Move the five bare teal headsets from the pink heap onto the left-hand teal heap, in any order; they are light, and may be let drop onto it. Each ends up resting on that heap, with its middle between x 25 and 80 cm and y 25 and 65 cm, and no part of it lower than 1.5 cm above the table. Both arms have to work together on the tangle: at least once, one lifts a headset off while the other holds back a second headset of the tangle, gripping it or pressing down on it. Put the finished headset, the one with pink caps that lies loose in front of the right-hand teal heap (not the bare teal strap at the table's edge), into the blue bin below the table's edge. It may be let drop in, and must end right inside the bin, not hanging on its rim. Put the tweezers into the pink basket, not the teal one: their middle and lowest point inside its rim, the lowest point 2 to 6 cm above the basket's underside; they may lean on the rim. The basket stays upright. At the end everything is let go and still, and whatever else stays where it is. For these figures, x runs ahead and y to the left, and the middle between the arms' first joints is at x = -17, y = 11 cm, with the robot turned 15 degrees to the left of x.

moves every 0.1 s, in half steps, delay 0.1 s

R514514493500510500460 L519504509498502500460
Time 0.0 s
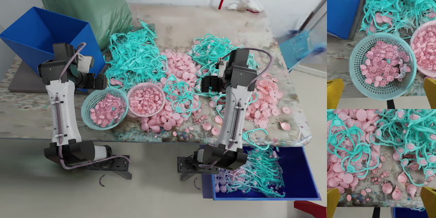C563 R561662361499589546600503497094 L426661366503588548600499495095

R529528486498520502460 L539508517498504502460
R556550474500540502460 L572514533496508502460
R576562465502556502470 L593516544494508504477
R591584452500568504483 L613524556492508503489
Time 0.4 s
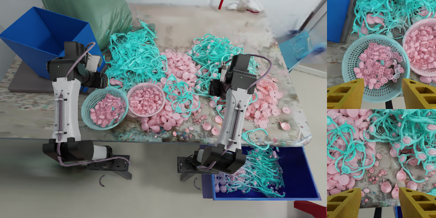C563 R568671359504590544598504482028 L438664370507590543599499486034

R599598450498574504500 L622522566496504506500
R598612448498576506500 L626520570500502506500
R593616450498574506500 L626522568502500506500
R585620452500570506500 L624530570502498506500
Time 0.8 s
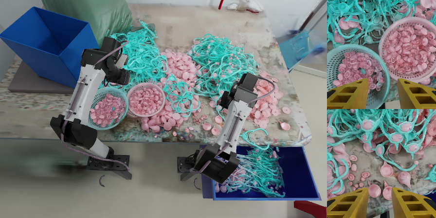C563 R585691351518591539584506446025 L461672380508593535597501476033

R581620453500566504500 L624536570502498506500
R569614456500558504500 L622544570502498506500
R559608462498550506500 L622552568504498504500
R542584471498538506500 L620558566504496504500
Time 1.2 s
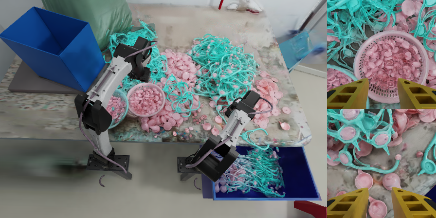C563 R597710346528590533563508423025 L483683390505595531596504472033

R532560476498528504500 L616564564504494504500
R519530487498518502500 L602564557504492504500
R513512493498512500500 L589562548504492504500
R508504497500508498500 L564542538504492504500
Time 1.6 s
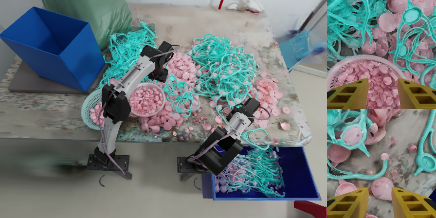C563 R600718343528592528555509417025 L502697398502596528596506472033

R508500497 L546526531506492502500
R506500496 L525504522508494501500
R506500496 L513492515508496499500
R506500498 L505486508508496501500
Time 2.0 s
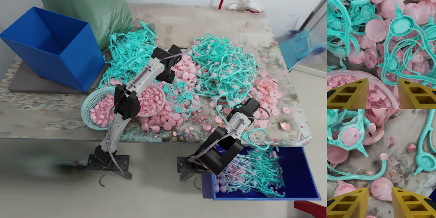C563 R601718343529591528554509416025 L507702401501596528596507474033

R504500498 L505488508506496500500
L505488508506498500500
L505490508506498500500
L504496504
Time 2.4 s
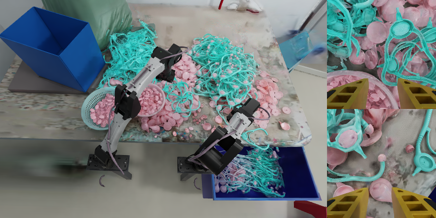C563 R601718343530591528553508415025 L507701402501596529596507475033

hold
hold
hold
hold
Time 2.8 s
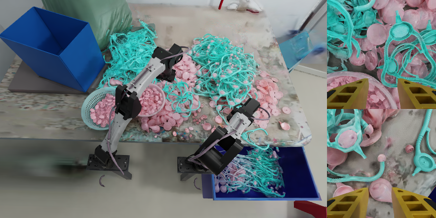C563 R601718343530591528553508415025 L507701402500595530597508475033

hold
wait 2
R508514505 L504518506
R515530509 L507536513
R521554513500500504500 L511566519502500502500
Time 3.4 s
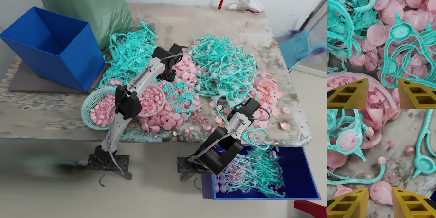C563 R603719344532590529552509415025 L509701404502594533597507475033

R519570513497498508500 L507594518498500506500
R513566513497496508500 L501594508493500508500
R505558512498496506500 L500582504494502506500
R501544512500494504500 L498562500496502504500
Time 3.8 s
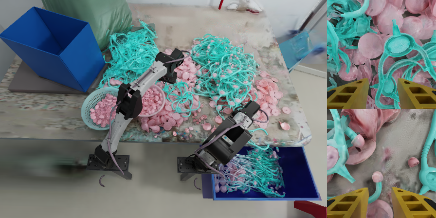C563 R608729346532590528550509414025 L511713407501594533597507476033

R499536510500494506500 L496550498
R496524506498494506500 L494536496496502504500
R494514506500494504500 L494526494496502504500
R494506506500494502500 L494520494
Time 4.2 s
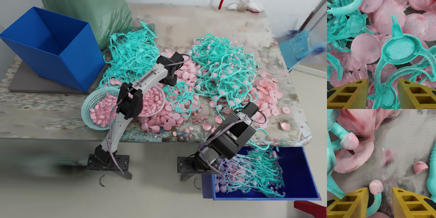C563 R608733347531591528550509414025 L511717408501594533597507476033

R494506506500494504500 L494520496
R494506504500494504500 L494520494
R494506504500494504500 L494520494
R494504504 L494516496
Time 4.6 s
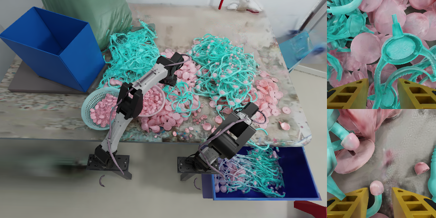C563 R608733347531591528551509415025 L511718407500595532597508476033

R496504504 L496508498
hold
hold
hold
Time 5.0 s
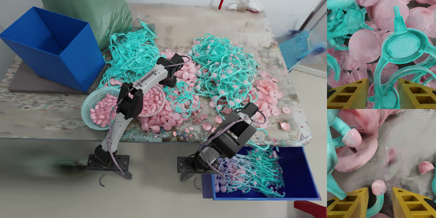C563 R608734347529591529552510415025 L510720407500595532596509475033

hold
hold
R500498500500500500475 L500500502500498500468
R502498500500500500475 L500500500500498500468
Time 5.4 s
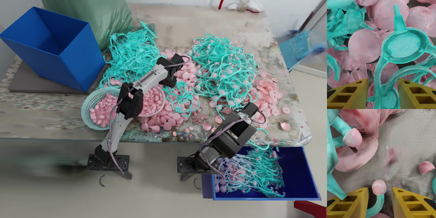C563 R608734347529591529553510415013 L510720407500595532596509475021

R502498502500500500488 L500498502500498500481
R502498502500500500488 L500500502500500500481
R500494500496502504488 L501486512508508503481
R498490498491502509490 L501472520514518507490
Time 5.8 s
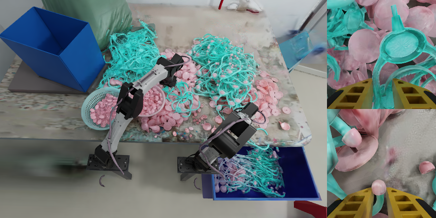C563 R607734346526593526552509415013 L510720407500595532596509473021

R504480494487506513490 L498470524515522509490
R510470495487508515490 L496466524517522511490
R512464495487506515490 L492466524516508507490
R510464497487506515490 L489464521516494505490
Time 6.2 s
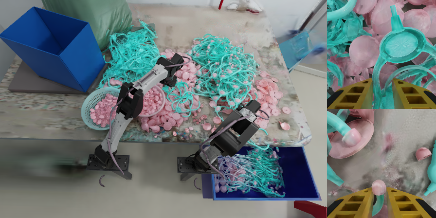C563 R605731344516597516551506414013 L511719409499594535593513466020

R505474488487504513490 L484458523518482501490
R501482482487502511490 L482454525522472499490
R498482474491502507490 L480450527524466498490
R500478472494500504490 L480446527524466496490
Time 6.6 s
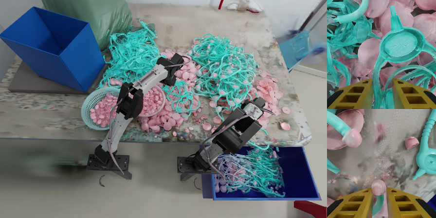C563 R603729339506600506549502413013 L508718411494592539596517476020

R498480470494500504490 L480446525522470495490
R498478470494500504490 L485446521520474495490
R493478459498500502490 L497440518519484491490
R489480451500498500490 L507434516517494489490
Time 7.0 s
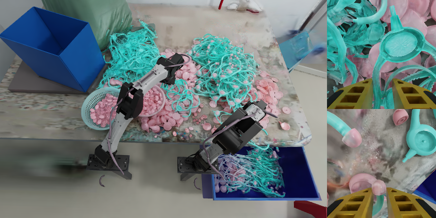C563 R601728334499600500549500413013 L506717412489590542597518486020

R487478451 L513426515517500487490
R481484453500496498490 L515418517517504485490
R488490471 L517406515517506483490
R493494484 L521396513519508483490
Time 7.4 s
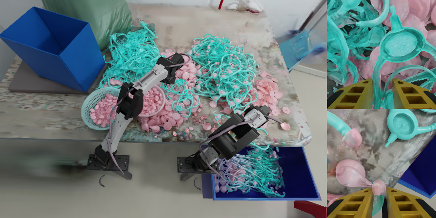C563 R600725327501600501549501413013 L507716413490589544597517486020

R495498492 L523386514519510481490
R493500491 L523382512519512479490
R493500491 L520374507521510479490
R493500491 L514368503521508479490
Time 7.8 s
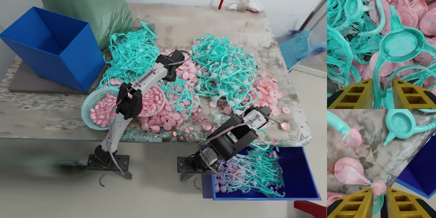C563 R599725327501600501550501413013 L509709414496587548597514483020

R496498494 L506378498519504481490
R498498496 L500392496517502483490
L500414496513500487490
L502432496511500489490
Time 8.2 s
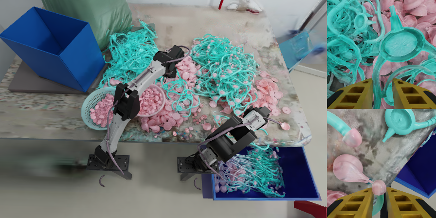C563 R599725326501600501550501413013 L509701414499585552598512483020

L502446496509500491490
L502446496509502491490
L500446498509502491490
L500446496509500491490
L500454496507500492490
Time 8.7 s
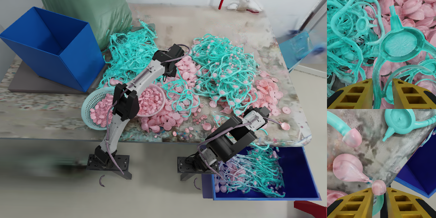C563 R599725326501600501550501413013 L509698414500584554598511483020

L502470496504500494490
L502492498
hold
L502504500
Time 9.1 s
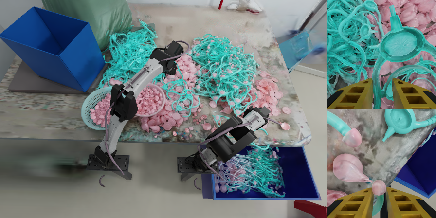C563 R599725326501600501550501413013 L509693414502583556598509483020

L500504500
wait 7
R511490481500502498490 L481502509498496496490
R520480463500506496490 L463500518496490494490
R537464428500510494490 L430494531495480486490
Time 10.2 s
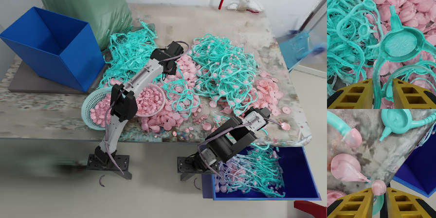C563 R600724323501600501547501412013 L508695414503584555598507484020

R552452407503510490490 L399484547495470478490
R572450386503510486490 L374484560496462470490
R586448377503506482490 L365486567496458466490
R591470370501502482490 L365496569496458464490
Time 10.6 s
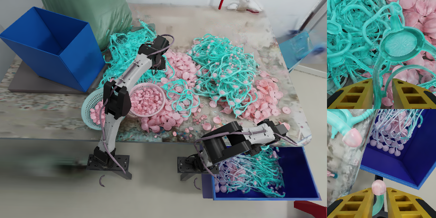C563 R608718303505600502533500406013 L488694424502585553600495504020

R589494366499500484490 L371506570499460462490
R582540375499496488490 L379518572501462462490
R580572385499492490490 L383532572499462462490
R562592412501488492490 L399548568498468466490
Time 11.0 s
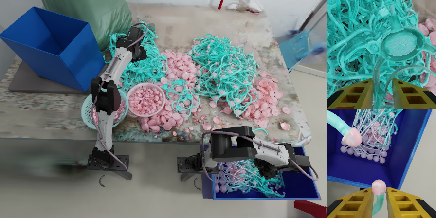C563 R622722279514599499526495403013 L464692437505582557593476527020

R543604433500488496490 L415558569498472470490
R521592461502488502490 L442554552498480476490
R507576478504490506490 L463538544499486482490
R504546494504492502490 L484522529501492488490
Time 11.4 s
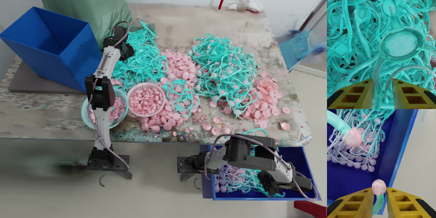C563 R627736269517599498528493404013 L451699445507581558585465540020

R504526502504494500490 L495514520501498492490
R502516506504494502490 L499514514
R504514506504496502490 L497516514
R504514504 L495516514
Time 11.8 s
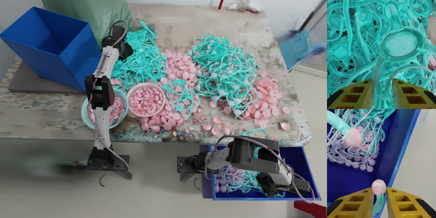C563 R627738268516599499530494405013 L451699446509580559583462540020

R506510504 L495520512
R506504502 L493520508
R506498500 L496512504
R506498500
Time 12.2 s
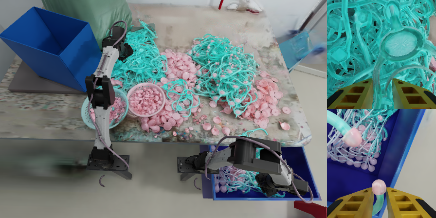C563 R627739269515599500531495405013 L450701447509581558583462541020

R506498498
R506498498
R506496498
R506496498
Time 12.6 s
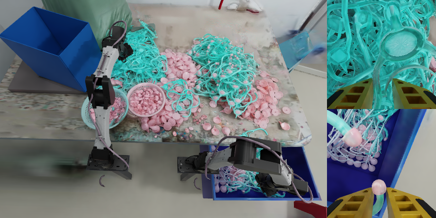C563 R627740269515599500531495405013 L450701448509581558583461541020

R506494498
R506496498
R504496498
hold
hold
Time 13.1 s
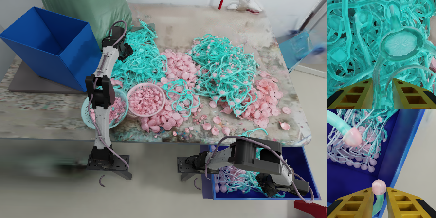C563 R628739269516599500531495405013 L450701447509581558583461541020

hold
R500500500500500500538 L500500500500500500531
R500500500500500500538 L500500500500500500531
R500500500500500500525 L500500500500500500523
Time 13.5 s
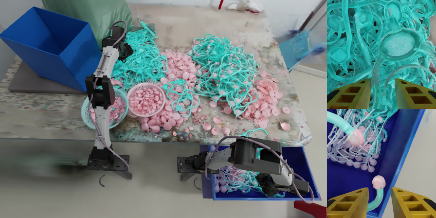C563 R628739269516599500531495405049 L450701447509581558583461541050

hold
hold
hold
R493488518502494500479 L517496485498494500475
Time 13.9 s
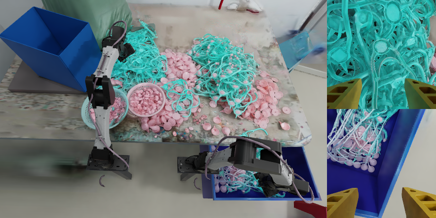C563 R628739269516599500531495405050 L450701447509581558583461541050

R486476533504490500479 L534492468494490498475
R472454564508480501490 L566486438490482493488
R464432592512470499500 L598470410488476493500
R452420615514462499500 L623444392491470491500
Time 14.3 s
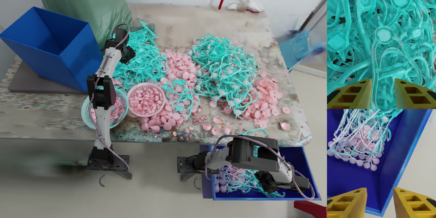C563 R625731278515599505541498409029 L461705438508586550579464550026

R442420626516458503500 L628430388493462489500
R433424634518456505500 L624442386493456487500
R433426634520456505500 L618460388491452487500
R435428634520456503500 L616480387489452489500
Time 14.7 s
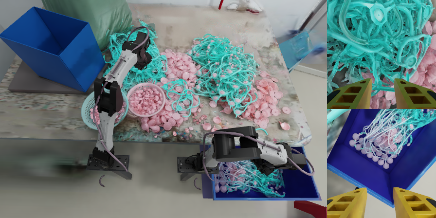C563 R615721297507599515560507421029 L482699421507590544570464562026

R435430634520456503500 L616486389489452489500
R427438635520458507500 L619488398493452487500
R421444635519460509500 L624492406495452488500
R413454635517460513500 L616512419495456490500
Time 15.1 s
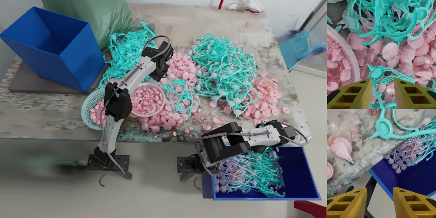C563 R603711320497597524580516443029 L504698402504593535556469577026

R407460632515460515500 L607538429491458491500
R399470628515460519500 L576542449492466495500
R396480625511462523500 L552530465496472498500
R390496621506462526500 L525512484500480498500
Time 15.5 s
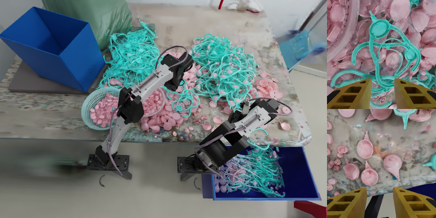C563 R588705343484595528592525470029 L520704391503596529543473586026

R386502619504462526500 L510502495504488500500
R384508615502462526500 L502500498504492502500
R384510615502462526500 L500500498504496504500
R397512603502466524500
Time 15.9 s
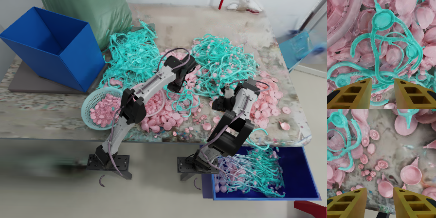C563 R569707363466591522593536495029 L521703391504596529538471588026

R406512592501470522500 L500504498
R429508567501478518500 L500504496
R445504550501484514500 L500504498
R468500526499492510500
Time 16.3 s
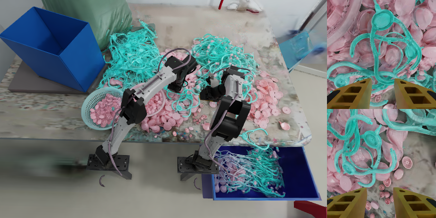C563 R557709376455588516589544510029 L521704390502595531538471588026

R481498511500496506500
R488500501
R490500497
R490500497
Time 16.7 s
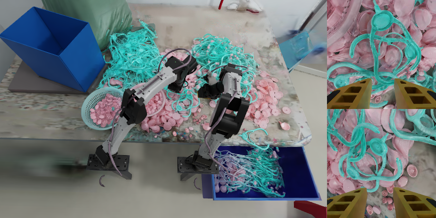C563 R556709378454587516588545512029 L521704391501595531538471588026

R490500497
R490500497
R494502500
R496502500
hold
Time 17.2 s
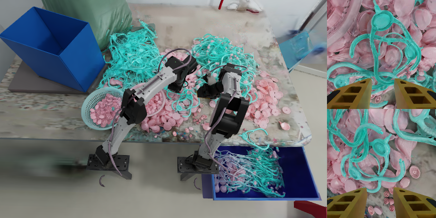C563 R555709378453587516588546512029 L521704391501595531538471588026

hold
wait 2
R506518506 L500520498
R509536513498500498500 L500540498496500502500
R513560517496500496500 L502556498
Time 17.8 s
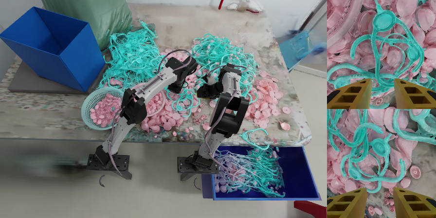C563 R555711379452587515588547511029 L520708390499596529539474588026

R519574521496500494500 L506558502498498498500
R512576503494500494500 L506554502
R505574486494500494500 L508542505
R502560476494500496500 L512532507
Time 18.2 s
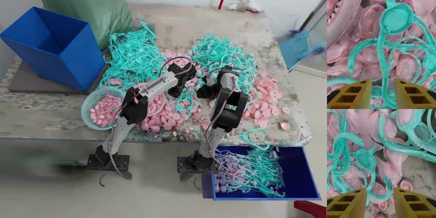C563 R557721383453587516588545512029 L521718391499596529538474589026

R502550476494500496500 L508534505
R501536480494500496500 L506524500
R503526482494500496500 L504512498
R503520484494500496500 L504502500
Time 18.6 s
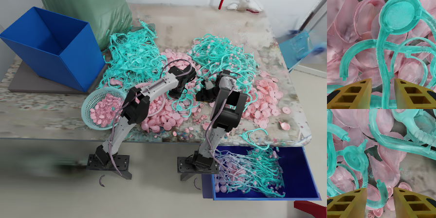C563 R556725382454587515589545512029 L522722391498596529538474589026

R503518486494500496500 L506500500
R503518486494500498500 L506500500
R503518486 L504500500
R503514488
R503510492
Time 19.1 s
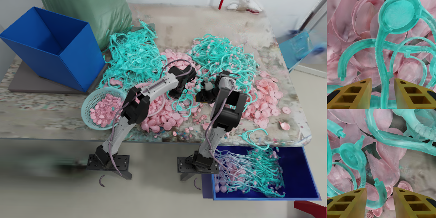C563 R556727380454588513589545511029 L522722392499596529538474589026

R502504496
hold
hold
hold
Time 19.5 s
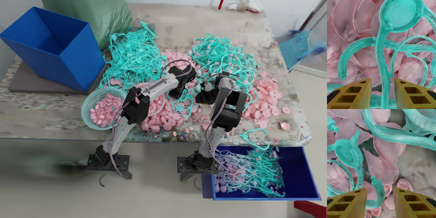C563 R557727380455588513589544510029 L522722391500596528538474589026

hold
R502498502502500500471 L500498500500500500475
R502498502502500500471 L500498500500500500475
R502498500500500500491 L500498500500500500493
R500498500500500500491 L500498500500500500493
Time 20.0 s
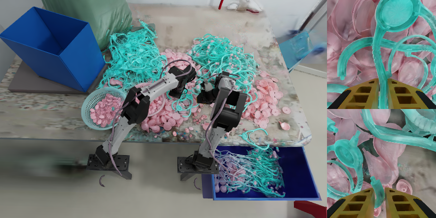C563 R557727380455588513589544510010 L522722391500596528538474589008

R500498500500500500491 L500492500500500502493
L500484500
L502472502
L506462506
L506442506504500496493
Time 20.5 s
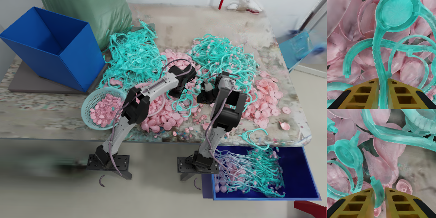C563 R557727380455588513589544510010 L522720391498596527538476589008

L506426504506500494493
L502432502506500494493
L500446500504500496493
L500460500
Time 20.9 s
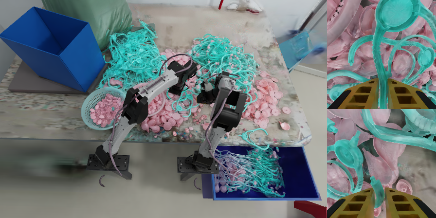C563 R557727380455588513589544510009 L521713390498596526538477589008

L506466506506500494493
L504478504
L502482502
L502482502
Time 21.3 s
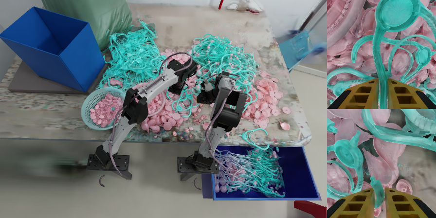C563 R557727380455588513589544510009 L521711390498596527538475589008

L502482502
L502482502
L502482502
L502482502
L502482502
L502484502
L500486502
L500488500
L500488500
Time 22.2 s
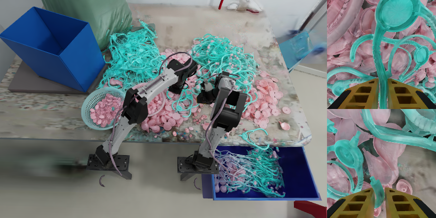C563 R557727380455588513589544510009 L521710390499596528538475589008

L500490500
L500494500
hold
hold
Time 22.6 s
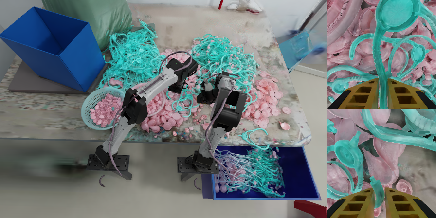C563 R557727380455588513589544510009 L521708390500596529537473589008

L498506500
L498506500
L498506500
L498506500
L498506500
L498506500
L498506498
L483502513502502504493
L468496528504502504493
L440488554510504505493
L415478581516506505493
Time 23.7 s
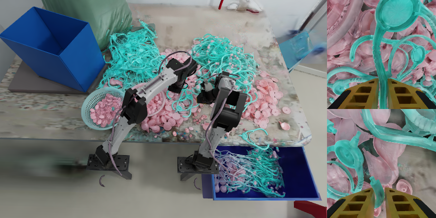C563 R557727380455588513589544510009 L520708392500595530538472588008

L387470605522508507493
L376470612523512512493
L374478612521516515493
L374484610521520517493
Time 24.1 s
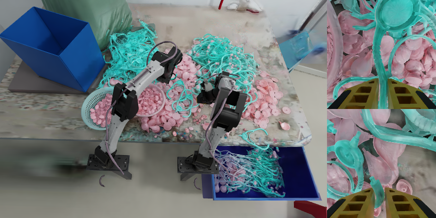C563 R557727380455588513589544510009 L502703411499590543539461584008

L378492610521522517493
L379494608519524519493
L381498608517524521493
L386504611517524519493
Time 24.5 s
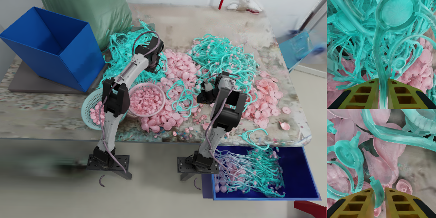C563 R557727380455588513589544510009 L481700430496584554546453575008

L405514608515526517493
L417534599511526515493
L445546575503524512493
L464544556501520510493
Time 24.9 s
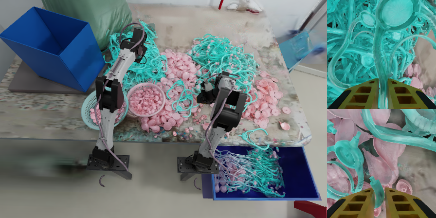C563 R557727380455588513589544510009 L465699446494577563554449567008

L488532537500516506493
L498526524500514502493
L501526516498510500493
L499530512496508500493
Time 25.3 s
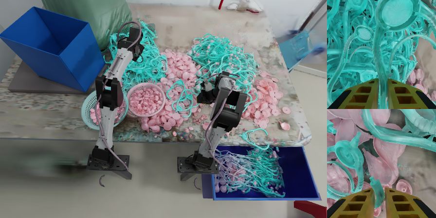C563 R557727380455588513589544511009 L464699449495576565559450563008

L497530512496506500493
L497530512496506498493
L497526510
L499518508
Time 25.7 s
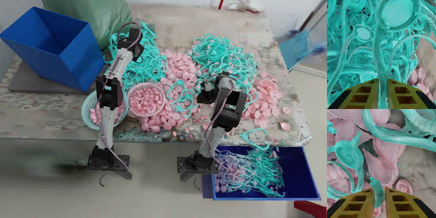C563 R557727380455588513589544511009 L463702449497577563560451563008

L502504506
L504496502
L502494502
hold
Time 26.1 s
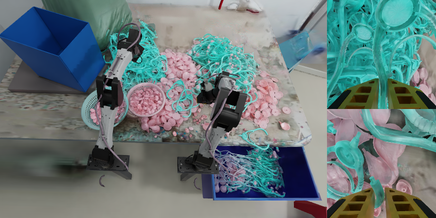C563 R557727380455588513589544511009 L463703450498577563560450562008

hold
hold
hold
hold
L500502498500498502535
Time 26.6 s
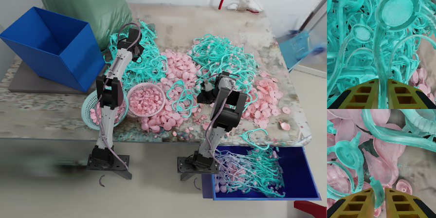C563 R557727380455588513589544511009 L463703450498577564560450562014

L500502498500498502535
L500502498500498502522
hold
hold
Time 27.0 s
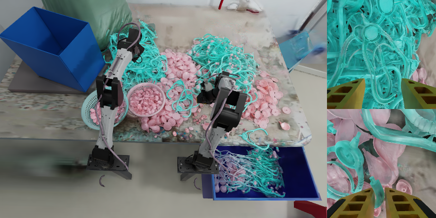C563 R557727380455588513589544511009 L463703450498577564560450562042

hold
L507498484496508504485
L516494471492516505485
L536488444483534513492
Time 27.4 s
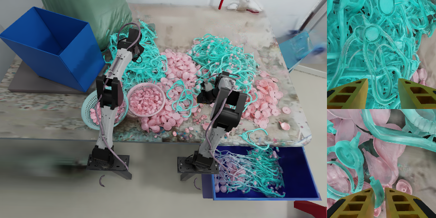C563 R557727380455588513589544511009 L463704450497578563562452563028

L555472421479550519500
L580450405480568523500
L595432398484578525500
L597432394486584529500
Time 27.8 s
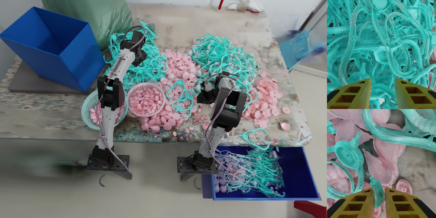C563 R557727380455588513589544511009 L473703434501588547585474547027

L595444396488586531500
L591460400490586533500
L589468400492586534500
L585478399494584536500
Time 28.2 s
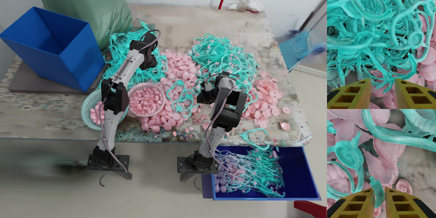C563 R557727380455588513589544511009 L487701420503592539599491513027

L581484403497584538500
L576494411499582542500
L574502415501582542500
L563508428503574540500
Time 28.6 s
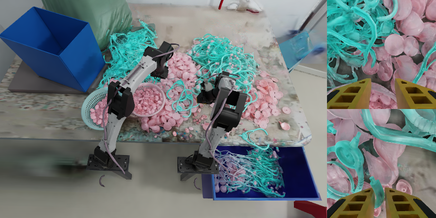C563 R557727380455588513589544511009 L502704406501594534595510471027

L554512439504566536500
L537504460506550526500
L524502474507538520500
L507498484503524514500
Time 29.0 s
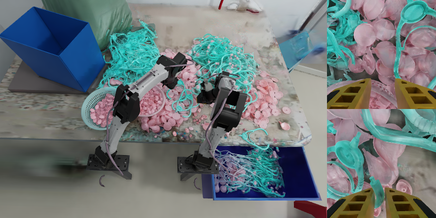C563 R557727380455588513589544511009 L511708398496593536580524445027

L501492490503514508500
L498490494502508504500
L498490494
L501490492
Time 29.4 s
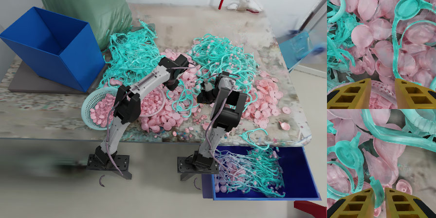C563 R557727380455588513589544511009 L512708397495593537576527441027

L501490492
L501492492
L501492492
L498492494
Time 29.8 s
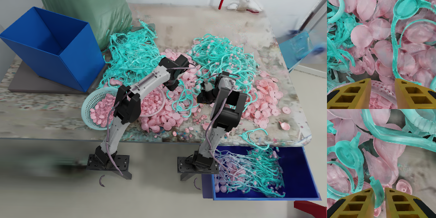C563 R557727380455588513589544511009 L512708397495593536575528440027

L498488498
L498488498
L500490500
hold
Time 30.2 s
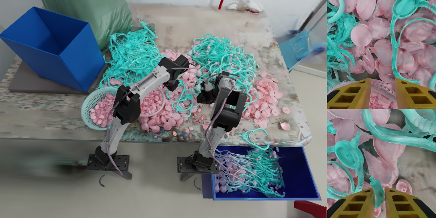C563 R557727380455588513589544511009 L512707397496593537575527440027

hold
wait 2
L502520500
L502540500500500498500
L506568500
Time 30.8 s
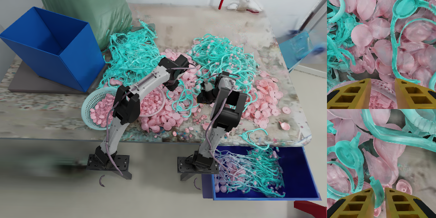C563 R557727380455588513589544511009 L512709397496593537575527440027

L506582500496500498500
L515570509
L521560515
L527556520
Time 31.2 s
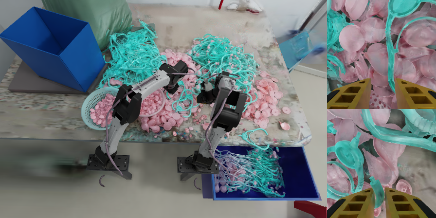C563 R557727380455588513589544511009 L513717398497592538575527440027

L529558522494500500500
L523546516
L515534509
L512528505
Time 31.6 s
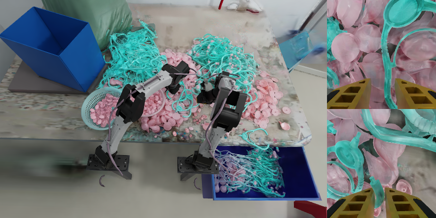C563 R557727380455588513589544511009 L515720400496592538575527440027

L510528503
L510528503
L510530503
L508528501
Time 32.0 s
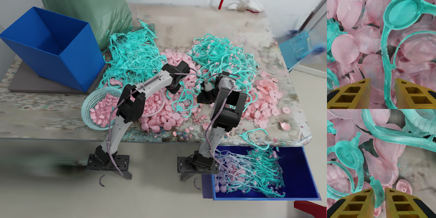C563 R557727380455588513589544511009 L516722401496593537575527440027

L506518500
L504506500
L504498502
hold
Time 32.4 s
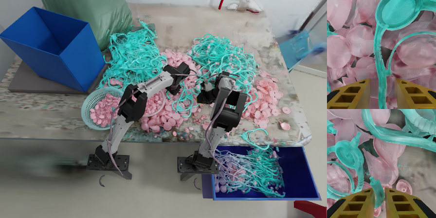C563 R557727380455588513589544511009 L516724401497593536575526439027

hold
hold
hold
L498500500500500500474
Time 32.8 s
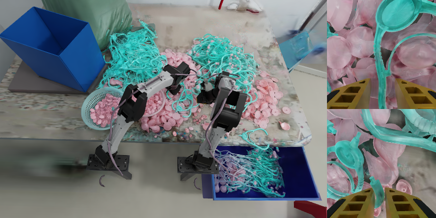C563 R557727380455588513589544511009 L517723401497593536575526440018

L498500500500500500474
L498502500500500500493
L498502500500500500493
R505496492 L510500495500500502493
R507492484 L523500489
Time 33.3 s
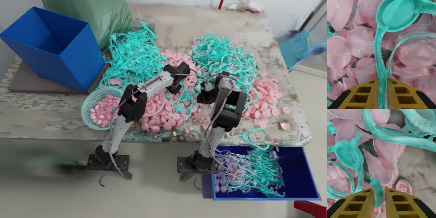C563 R557727380455588513589544511009 L517723401497593536576526440008

R507490484 L531498486
R505490480 L533498486
R505480488502500500491 L519498491
R504468494502498500491 L506498498
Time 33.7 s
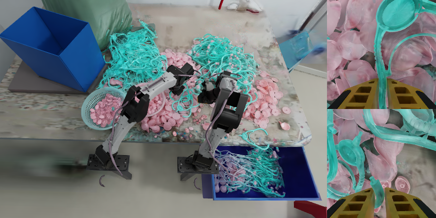C563 R558725379455588514589544511009 L522723399498593535575525439008

R504460496
R508452505
R520448497506498498491
R533448488506500498491
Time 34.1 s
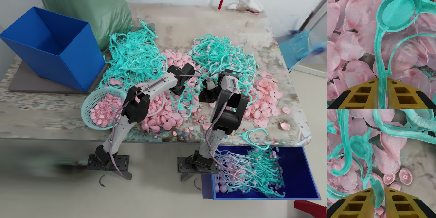C563 R559717377455588513589544510009 L522723399498594535576525439008

R554444477506498496491 L500490502
R568438470504498496491 L500478502
R572442471504496496491 L500466502
R570450475504494496491 L500458502
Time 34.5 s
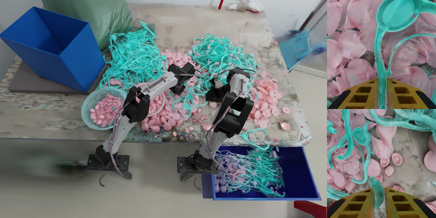C563 R569707372455588513589545506009 L521719398497594535575525439008

R551460479506490496491 L496438496
R535468484506490498491 L493422491506500498493
R519486491504490498491 L488434495506500496493
R510496497502492500491 L484446497504500498493
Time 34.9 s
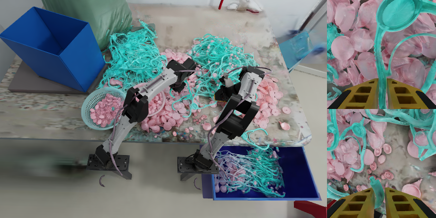C563 R575701370455588514589544510009 L520714397495594533575526439008

R504504498 L486448497
R504506498 L492448503506500494493
R504508498 L496452506509500493493
R504508498 L496454506509500493493
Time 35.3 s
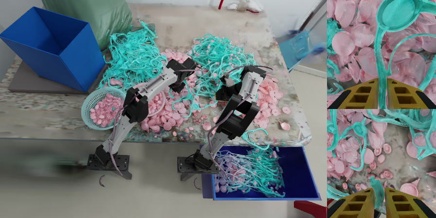C563 R575701369455588514589543512009 L519713396494594533575526439008

R502508498 L496454506508500495493
R502508500 L494454506506500494493
R500508500 L496460504506500494493
R500506500 L498470504504500496493
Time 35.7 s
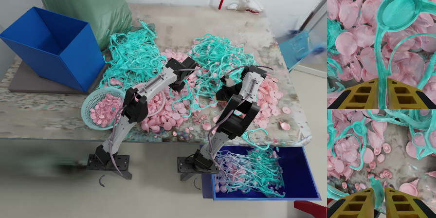C563 R575702369455588513589544512009 L519708396497594535575525439008

L496484502
L496500502
L496506502
L496506502
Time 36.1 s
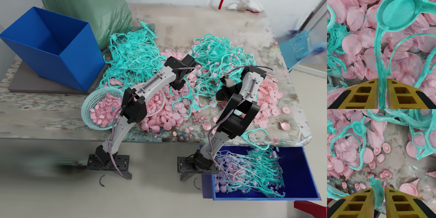C563 R575702369455588513589544512009 L520706396498593536576525440008

L496506502
L498506502
L498506502
L498506502
L500504500
L500504500
L500504500
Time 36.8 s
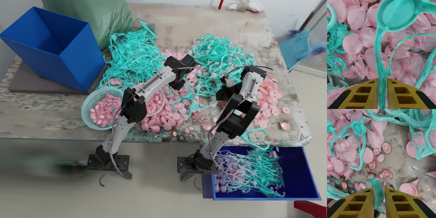C563 R575702369455588513589544512009 L519706396497593536576525440008

L500504500
L483498513502496498493
L464494526504490496493
L427484549509482493493
L399470566513474491493
L376458580517468489493
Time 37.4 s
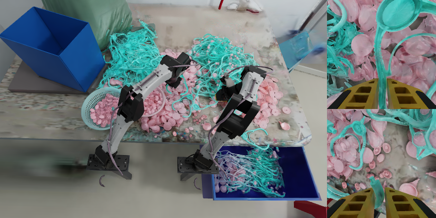C563 R575702369455588513589544512009 L510706404497592539581525447008

L366456585519466489493
L364468585519466489493
L364478583519468491493
L366486583518468493493
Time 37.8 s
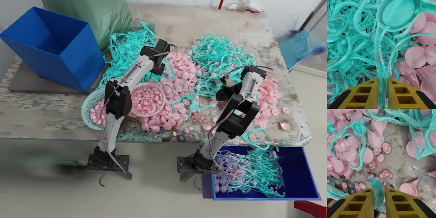C563 R575702369455588513589544512009 L484699424494586551593523472008

L366490583516470493493
L368494585518470495493
L370500590518470495493
L386510589518474495493
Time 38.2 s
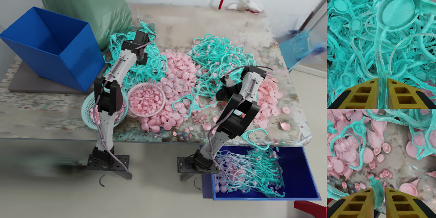C563 R575702369455588513589544512009 L462695437488580559597522491008

L398528583514476497493
L426540561508482499493
L451538547504488500493
L480528527
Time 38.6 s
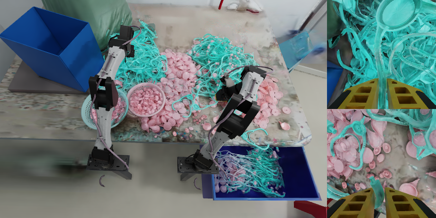C563 R575702369455588513589544512009 L446696449481575564598521505008

L497520516
L503522508
L504524506
L504526504
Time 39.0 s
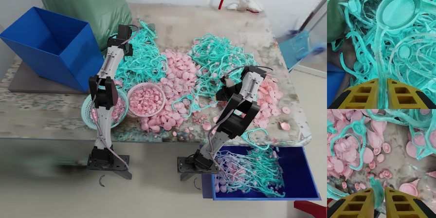C563 R575702369455588513589544512009 L446696450481574565598521506008

L504524504
L504516502
L504506502
hold
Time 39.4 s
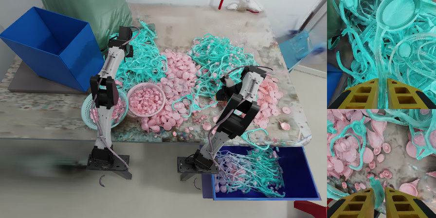C563 R575702369455588513589544512009 L446699450480575563598521505008

L502498500
L502498500
hold
hold
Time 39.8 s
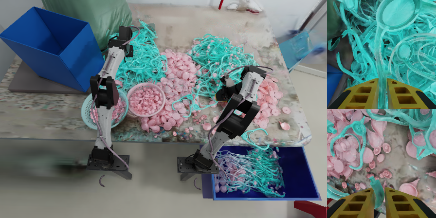C563 R575702369455588513589544512009 L446699451480575564598521505008

hold
L500500498500500498537
L500500498500500498537
L500502496500500500523
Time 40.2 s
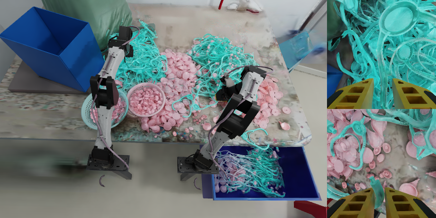C563 R575702369455588513589544512009 L446699451481574564598521505044

L502502496
L500498496
L500490498
R483498513502504500491 L497476484500500498500
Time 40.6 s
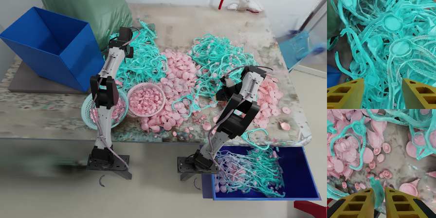C563 R575702369455588513589544512009 L446700451480575563598521505044

R464496526504506500491 L494462470498502496500
R429492547508512503491 L492430443496504494500
R397482567510514503491 L489400423499506490500
R370468580514522505491 L483384401499510486500
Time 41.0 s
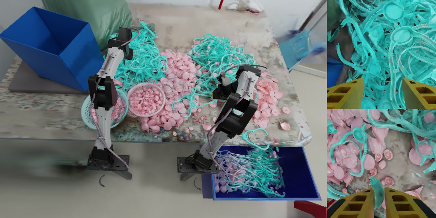C563 R565704378457589517590542511009 L445694440482579559598520503044

R358460587516528507491 L476388382497512484500
R354460585513534511491 L473410368493514484500
R354464583509538513491 L477432362491516481500
R358470581507542514491 L481454358487518481500
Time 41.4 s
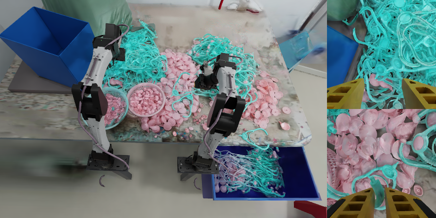C563 R544701393457585529590542508009 L439679421488581557599514501044

R364474581505544512491 L482466354487518479500
R370482586505548510491 L484476371489518481500
R373488596505550508491 L490482383491518481500
R377490602508552507491 L498490416493518484500
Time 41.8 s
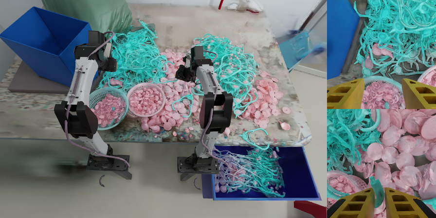C563 R519699407459581541588547496009 L434674397497586551600506496044

R379486606510554507491 L502498438493516486500
R381484608514554505491 L506500468497514490500
R380484610516556505491 L509504485496510494500
R393484601516554505491 L508502495498508496500
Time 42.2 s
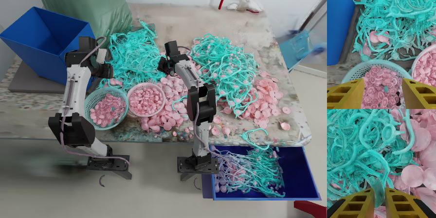C563 R493701425467578553584550478009 L433674390503587549600501492044

R406484594516552505491 L506500494498508496500
R435482570514544503491 L506500496498506496500
R456480557514536503491 L506500496498506496500
R484478535512524501491 L504500498
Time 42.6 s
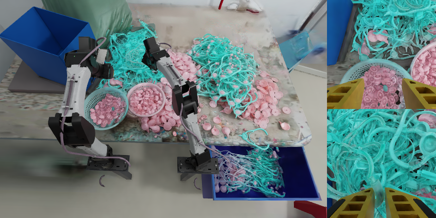C563 R481702434475576560579552466009 L434674390504587548600500491044

R496474524512516501491
R501476512508510501491
R499476510508506501491
R497482508506506498491
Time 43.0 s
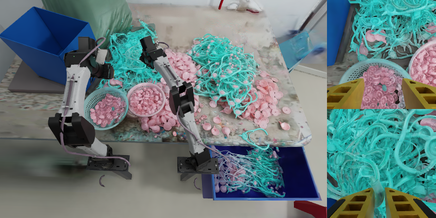C563 R481701436478575563576553463009 L434674389506587548599499489044

R498486506506504498491
R496488504506502498491
R494492502
R496492502
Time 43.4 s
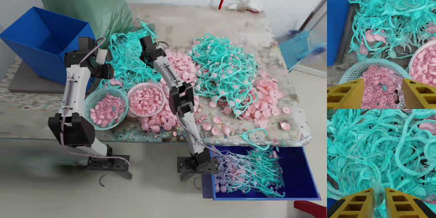C563 R481700437480574564576553463009 L434674389506587548599499489044

R498494500
R500494502
R500496500
hold
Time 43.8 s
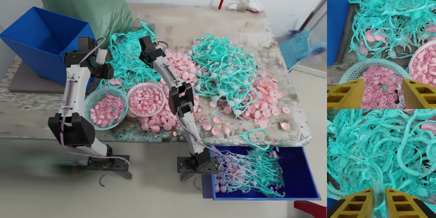C563 R480700437480573565576553463009 L434674389506587548599499489044

hold
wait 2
R500498498500500500538
R500498498500500500538
R500498498500500500524
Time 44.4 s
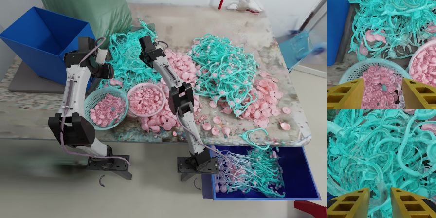C563 R480700437480573565576553463046 L434674389506587548599499489044

hold
hold
hold
R517490485498500498480
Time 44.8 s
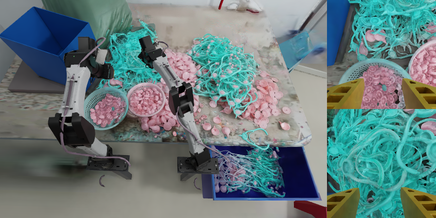C563 R481701437480574564576553463041 L434674389506587548599499489044

R534484470496498496480
R568464444497496490491
R593438430501492488500
R620424418501494486500 L520500499500506502481
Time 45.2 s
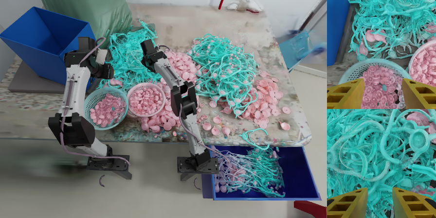C563 R487702427484579559580546461027 L434674389506587548599499489044

R636426415501496484500 L542504497500514502481
R640446411497500484500 L581508493498526506491
R640464409493502482500 L613514487495536510500
R642478407491506481500 L637524483493544512500
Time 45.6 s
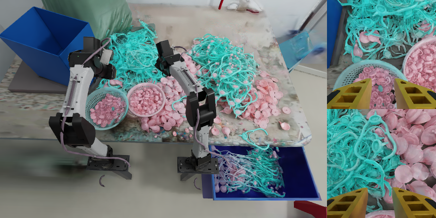C563 R513691410492581558583538459027 L448674388512588547597501475026

R644482407491510481500 L647532484491546515500
R648486408491516483500 L651546486491548517500
R650486408491518483500 L651552490493548520500
R652492410491522485500 L647554492497546520500
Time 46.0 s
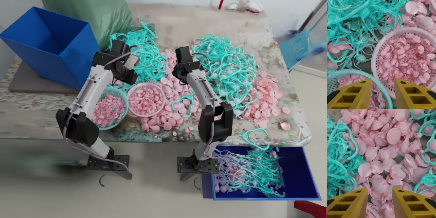C563 R534689396502584555581531450027 L471680384517591538587504452026

R650498410489524485500 L647552496501544518500
R650502412489528487500 L647560496503542518500
R650506412487530489500 L645570496503542518500
R650510410487530489500 L641580495505540516500
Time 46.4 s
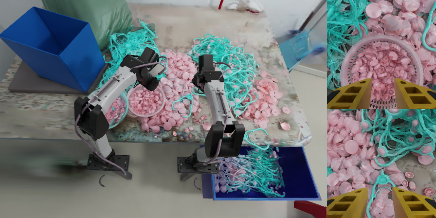C563 R560688381516585549572524435027 L496689382519593533572510431026

R648512410487530491500 L637586493505538516500
R644518409484530493500 L619584492505534516500
R640522409484528495500 L607578493505530514500
R636530409484526497500 L578560497505522512500
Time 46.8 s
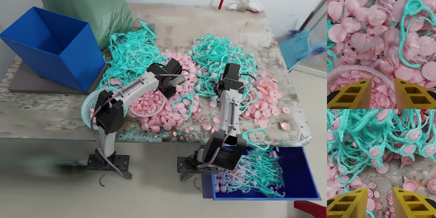C563 R586690366530587539556517419027 L516703380519594530557514419026

R634534409484524499500 L560546500505516508500
R632538415486524499500 L536526502504510506500
R634544421488522501500 L522516503504506504500
R632562420486522505500 L514512503504504504500
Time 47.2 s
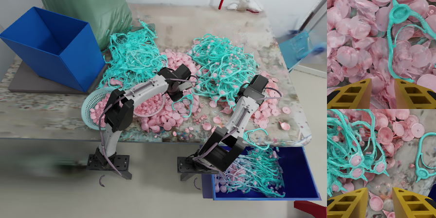C563 R614694349541588525536510407027 L522707380518594530552516416026

R630570420486522507500 L512512499502504504500
R627572422487522507500 L512512499502504504500
R627572424489522507500 L512512499502504504500
R631568428494522506500 L510514497
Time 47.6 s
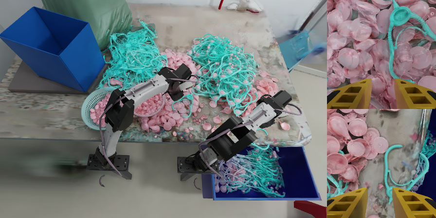C563 R633706336541590512521504402027 L523707380518594530551517416026

R639562431496524504500 L506510498
R628556438498522502500 L504504500
R618556444498520502500
R589542458498514502500
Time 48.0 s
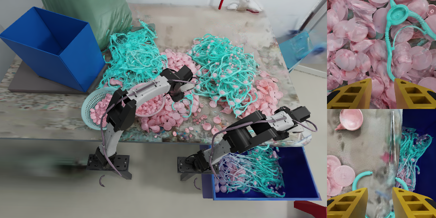C563 R654718324541591503504501400027 L523709380517594530550518416026

R572530469498510500500
R545512483
R533502490
R522500493
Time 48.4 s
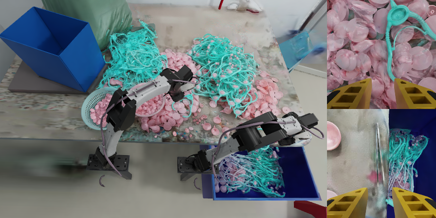C563 R659721321540591501502501400027 L523709380517594530550518416026

R520500493
R520502493
R520502493
R514504495
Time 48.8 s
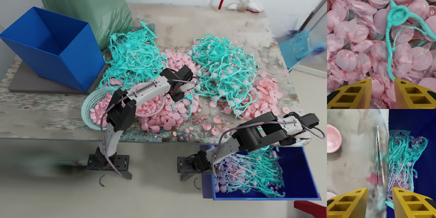C563 R661720321541591501501501400027 L524709380517594530550518416026

R508502497
R504500500
hold
hold
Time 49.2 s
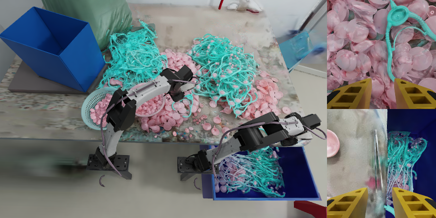C563 R662721321541591501501501400027 L524709380517594530550518416026

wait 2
R512514501498498500500 L504520500500502498500
R524528504494496500500 L508538501498502498500
R538548504492494499500 L504570494494502500500
R542558505490492499500 L501600488488504505500
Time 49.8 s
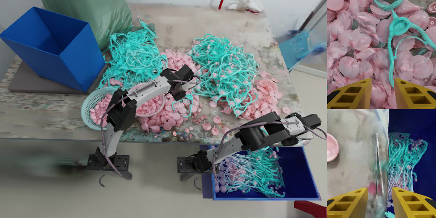C563 R666725321542591500503499400027 L527710383521591534551520416026

R534556504492494499500 L501600490487504507500
R522548503496496500500 L505586492488504505500
R514536503 L505562492490504503500
R512526503 L505548492492502501500
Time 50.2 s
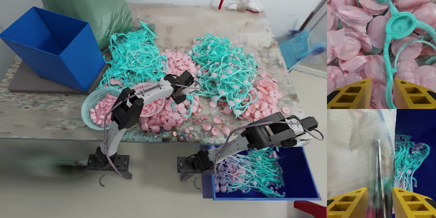C563 R670734322541591499505496400027 L529722384519593532550519416026

R506516500 L501532490492502501500
R504506500 L499520490492502501500
L497512488494502502500
L497508490494502500500
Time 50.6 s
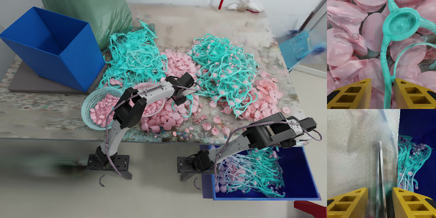C563 R671736322542591499506496400027 L529726385519593531550518415026

L497508490494502500500
L497508490494502500500
L497506490
L495506492
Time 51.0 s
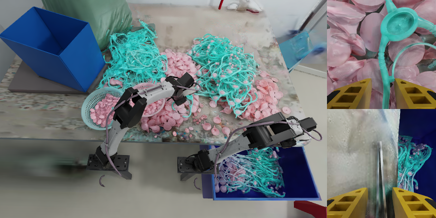C563 R671736322542591499506496400027 L529726384520593530550517415026

L494506494
L494506496
L494506496
L494504498
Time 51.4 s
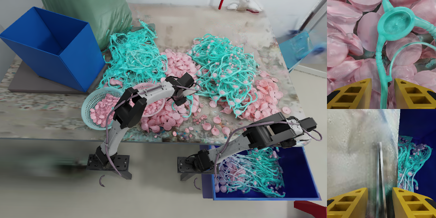C563 R671736322542591499506496400027 L529726383520594529549516414026

L496502498
hold
hold
hold
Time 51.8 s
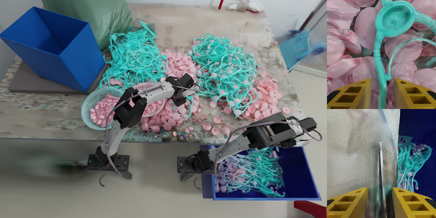C563 R671736322542591499506496400027 L529727383519594528549516414026

hold
R498502500498500500473 L500498502500500500475
R498502500498500500473 L500500502502500500475
R498502500498500500492 L500500502502500500493
R498502500500500500492 L500500502500500500494
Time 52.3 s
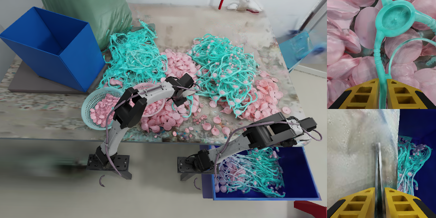C563 R671736322542591499505496400009 L529727383519594528549516414007

R496488500500500500492 L502482502502500498494
R496474500 L504462504
R492450501 L504452504
R490424501 L507440509504500494494
R492406503 L513430513509500493494
R497390508505500490492 L515416515509500491494
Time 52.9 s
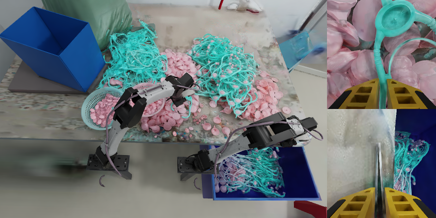C563 R668733321536593496506494400009 L527725381515596525548515414007

R509398511505500484492 L515414515509500491494
R511418509505500484492 L515416517509500491494
R506440506505500488492 L515430515511500491494
R502452506505500492492 L515442517511500489494
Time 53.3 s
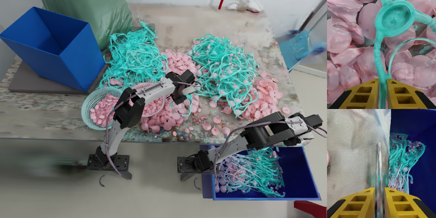C563 R669727321539592497505494400009 L527719381515596525548514414007

R502452506505500492492 L513452515509500491494
R504452506505500492492 L513452513509500491494
R506454506505500490492 L513452513509500491494
R506466506505500492492 L513454513509500491494
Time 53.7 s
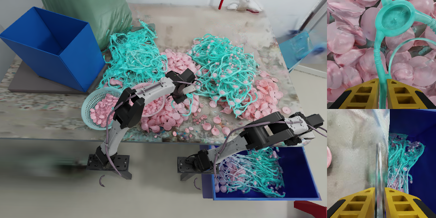C563 R669722321542591498505495400009 L528718382516595525548515414007

R502484504 L509458511509500493494
L506468506506500494494
R498508504 L502480504
R498508504 L500494502
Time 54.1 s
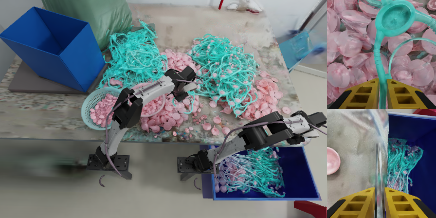C563 R670720321543590498505495400009 L529713383519594528549516414007

R498508504
R498506502
R498506502
R498506502
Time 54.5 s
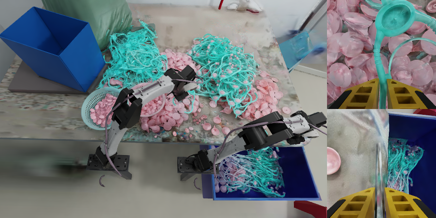C563 R670720321543590498505496400009 L529713383519594528549516414007

R498506502
R498506500
R498506500
R498506500
R498506500
R498506500
R498506500
R498506500
R480496507500494502492 L483494513500494498494
R461486513500486502492 L466486526500488496494
R422466525502474502492 L435468550501478492494
R395440535504464500492 L405454572501468488494
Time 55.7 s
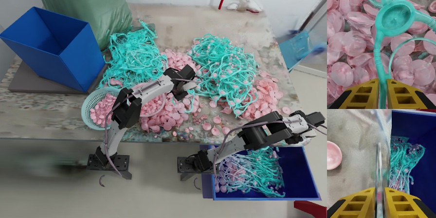C563 R662720324540592501511496401009 L524710388519593531554516417007

R375420546506452498492 L382446588501460484494
R362420553506446496492 L374446590501456482494
R350438554504442498492 L372456588501454482494
R344454556502440500492 L374464588501456480494
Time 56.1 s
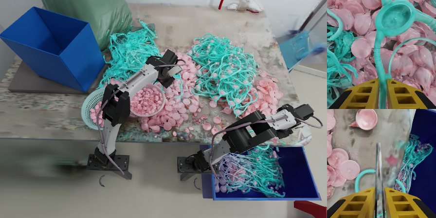C563 R642708331540591513533499406009 L504702403518591538571515431007

R342468554502438502492 L376470590501456480494
R342476554502436502492 L375466596505456478494
R342484554500436502492 L379466604510456477494
R340492554500436500492 L379482606509458479494
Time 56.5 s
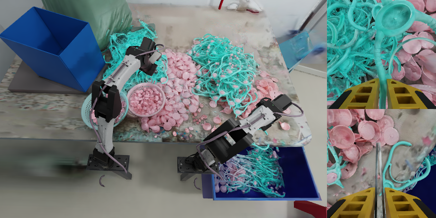C563 R616702341532591526562500422009 L481695419515587546587510452007

R340498550500438500492 L381506606507458478494
R341502546500440500492 L379532606503458480494
R343502544500442500492 L389546597501462482494
R343504542498442502492 L400544590501466484494
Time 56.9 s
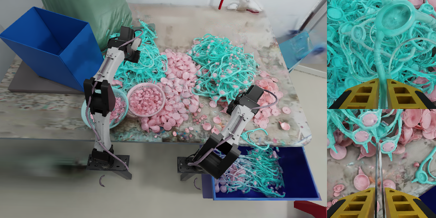C563 R585700353519590538589500454009 L457693438510582557597505476007

R345506536498446502492 L427538567501474486494
R347508534498450500492 L451532551501482488494
R348508530496452500492 L476530528499490490494
R352508528496456498492 L493528518497494492494
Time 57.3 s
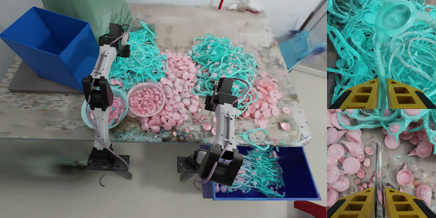C563 R556699361503591542599502489009 L448694445507580560599503485007

R356506529496458498492 L499528510494496494494
R357500537500458498492 L501530510494498494494
R357490545504458498492 L499534508494498496494
R354488549506458498492 L500536506492498495494
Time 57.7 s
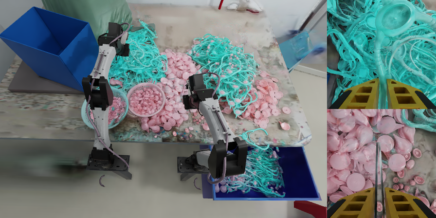C563 R532701364492592538599502515009 L448694446508579560599502485007

R353488546506458498492 L498532504494498496494
R351490546506458498492 L498518502
R351492546506456498492 L498504502
R349494546506454498492
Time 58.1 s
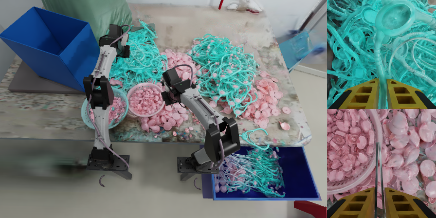C563 R502700371481592535590502543009 L448698446509581558599499486007

R363512543506458498492
R377530538506460500492
R420562529504474500492
R449584521502482500492
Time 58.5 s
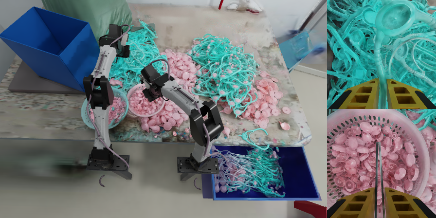C563 R484705377475591533582501558009 L448698446509580559599499486007

R477584511500490498492
R496590496494494494492 L500504498
R503580490494496494492 L498504498
R503568490496496496492 L498504498
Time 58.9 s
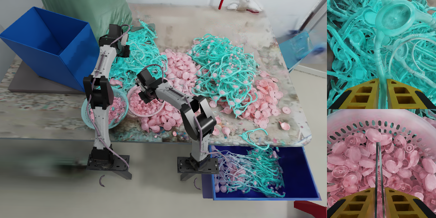C563 R481716379474590534580501559009 L448698447509580559599499486007

R505550490496496496492 L500504496
R507536490496496496492 L500502498
R505526492496496496492
R505522492496496496492 L500496500
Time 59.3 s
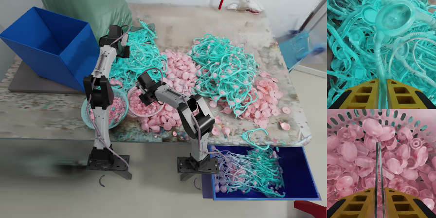C563 R481719379474590534580501560009 L448698446509581558599499486007

R505522492498496496492 L500496500
R505520492498496496492 L500496500
R504518494
R502512496 L500496500
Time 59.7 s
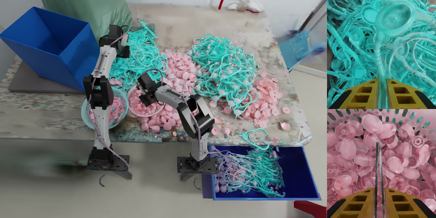C563 R481721378475591533580500560009 L448698446509581558599499486007

R500506498 L500496500
L500496500
hold
hold
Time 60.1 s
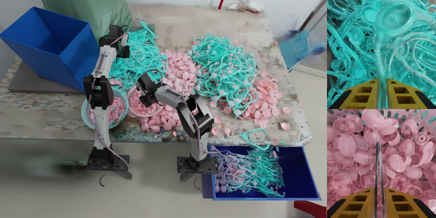C563 R481722378475591532579500561009 L448698446509581558599499486007

hold
R500500500500500500518 L500496500500500500537
R500500500500500500518 L500496500500500500537
R500500500500500500513 L500494500500500500523
L500494502
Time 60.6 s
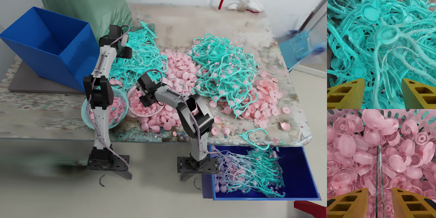C563 R481722378475591532579500561026 L448699446509581557599499486043

L500494504
L500498504
R502484498 L499488484
R504468496 L496482466
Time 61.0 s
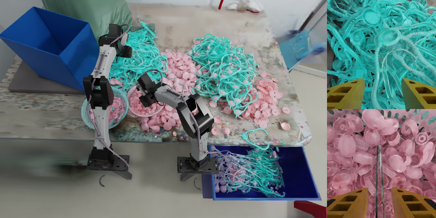C563 R482722378475592532579500561026 L448698445509581557599499486043

R507436492 L494460437
R504398496 L493422421
R495366508511500509500 L493404429510500499500
R491350513515500513500 L494412441512500499500
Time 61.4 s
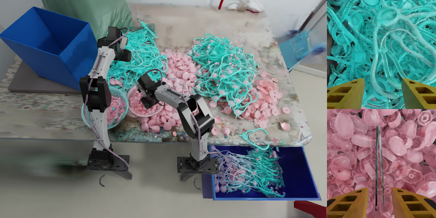C563 R484717374480594526579500561026 L447693436508583556599499486043

R493370512515500513500 L496452464506500500500
R495398508511500511500 L497486478
R496430506509500509500 L497502486
R496446506509500509500 L497502486
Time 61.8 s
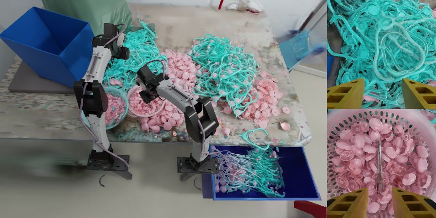C563 R484706375478593529579500561026 L447686433509580559599499486043

R496450506509500509500 L497502486
R496450506507500509500 L499494490
R496450506507500509500 L499486492
R496450506509500509500 L498484494
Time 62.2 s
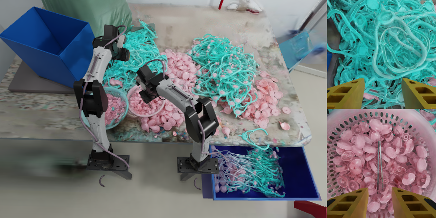C563 R484705375477593529579500561026 L447688432508582557599499487043

R495458508508500507500 L498490496
R498472504506500504500
R500490502 L500506500
L500506502
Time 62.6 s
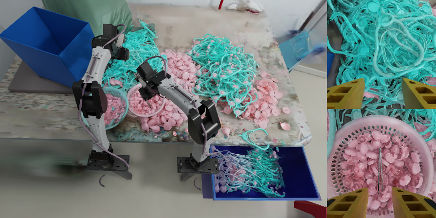C563 R483699376474591533579500561026 L447686431509581558599499486043

R502504500 L500504502
R502504500 L500504502
R502504500 L500504502
R502504500
R502504500 L500504502
R502504500
R502504498
R500504498
R500504498
R502504498
R502504500
R502504498
R500504498
R500504498
R502504498
R502504500
R502504500
R500504498
R500504498
hold
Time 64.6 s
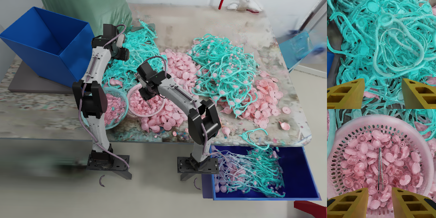C563 R483699375474591532579500561026 L447686431509581558599499486043

done
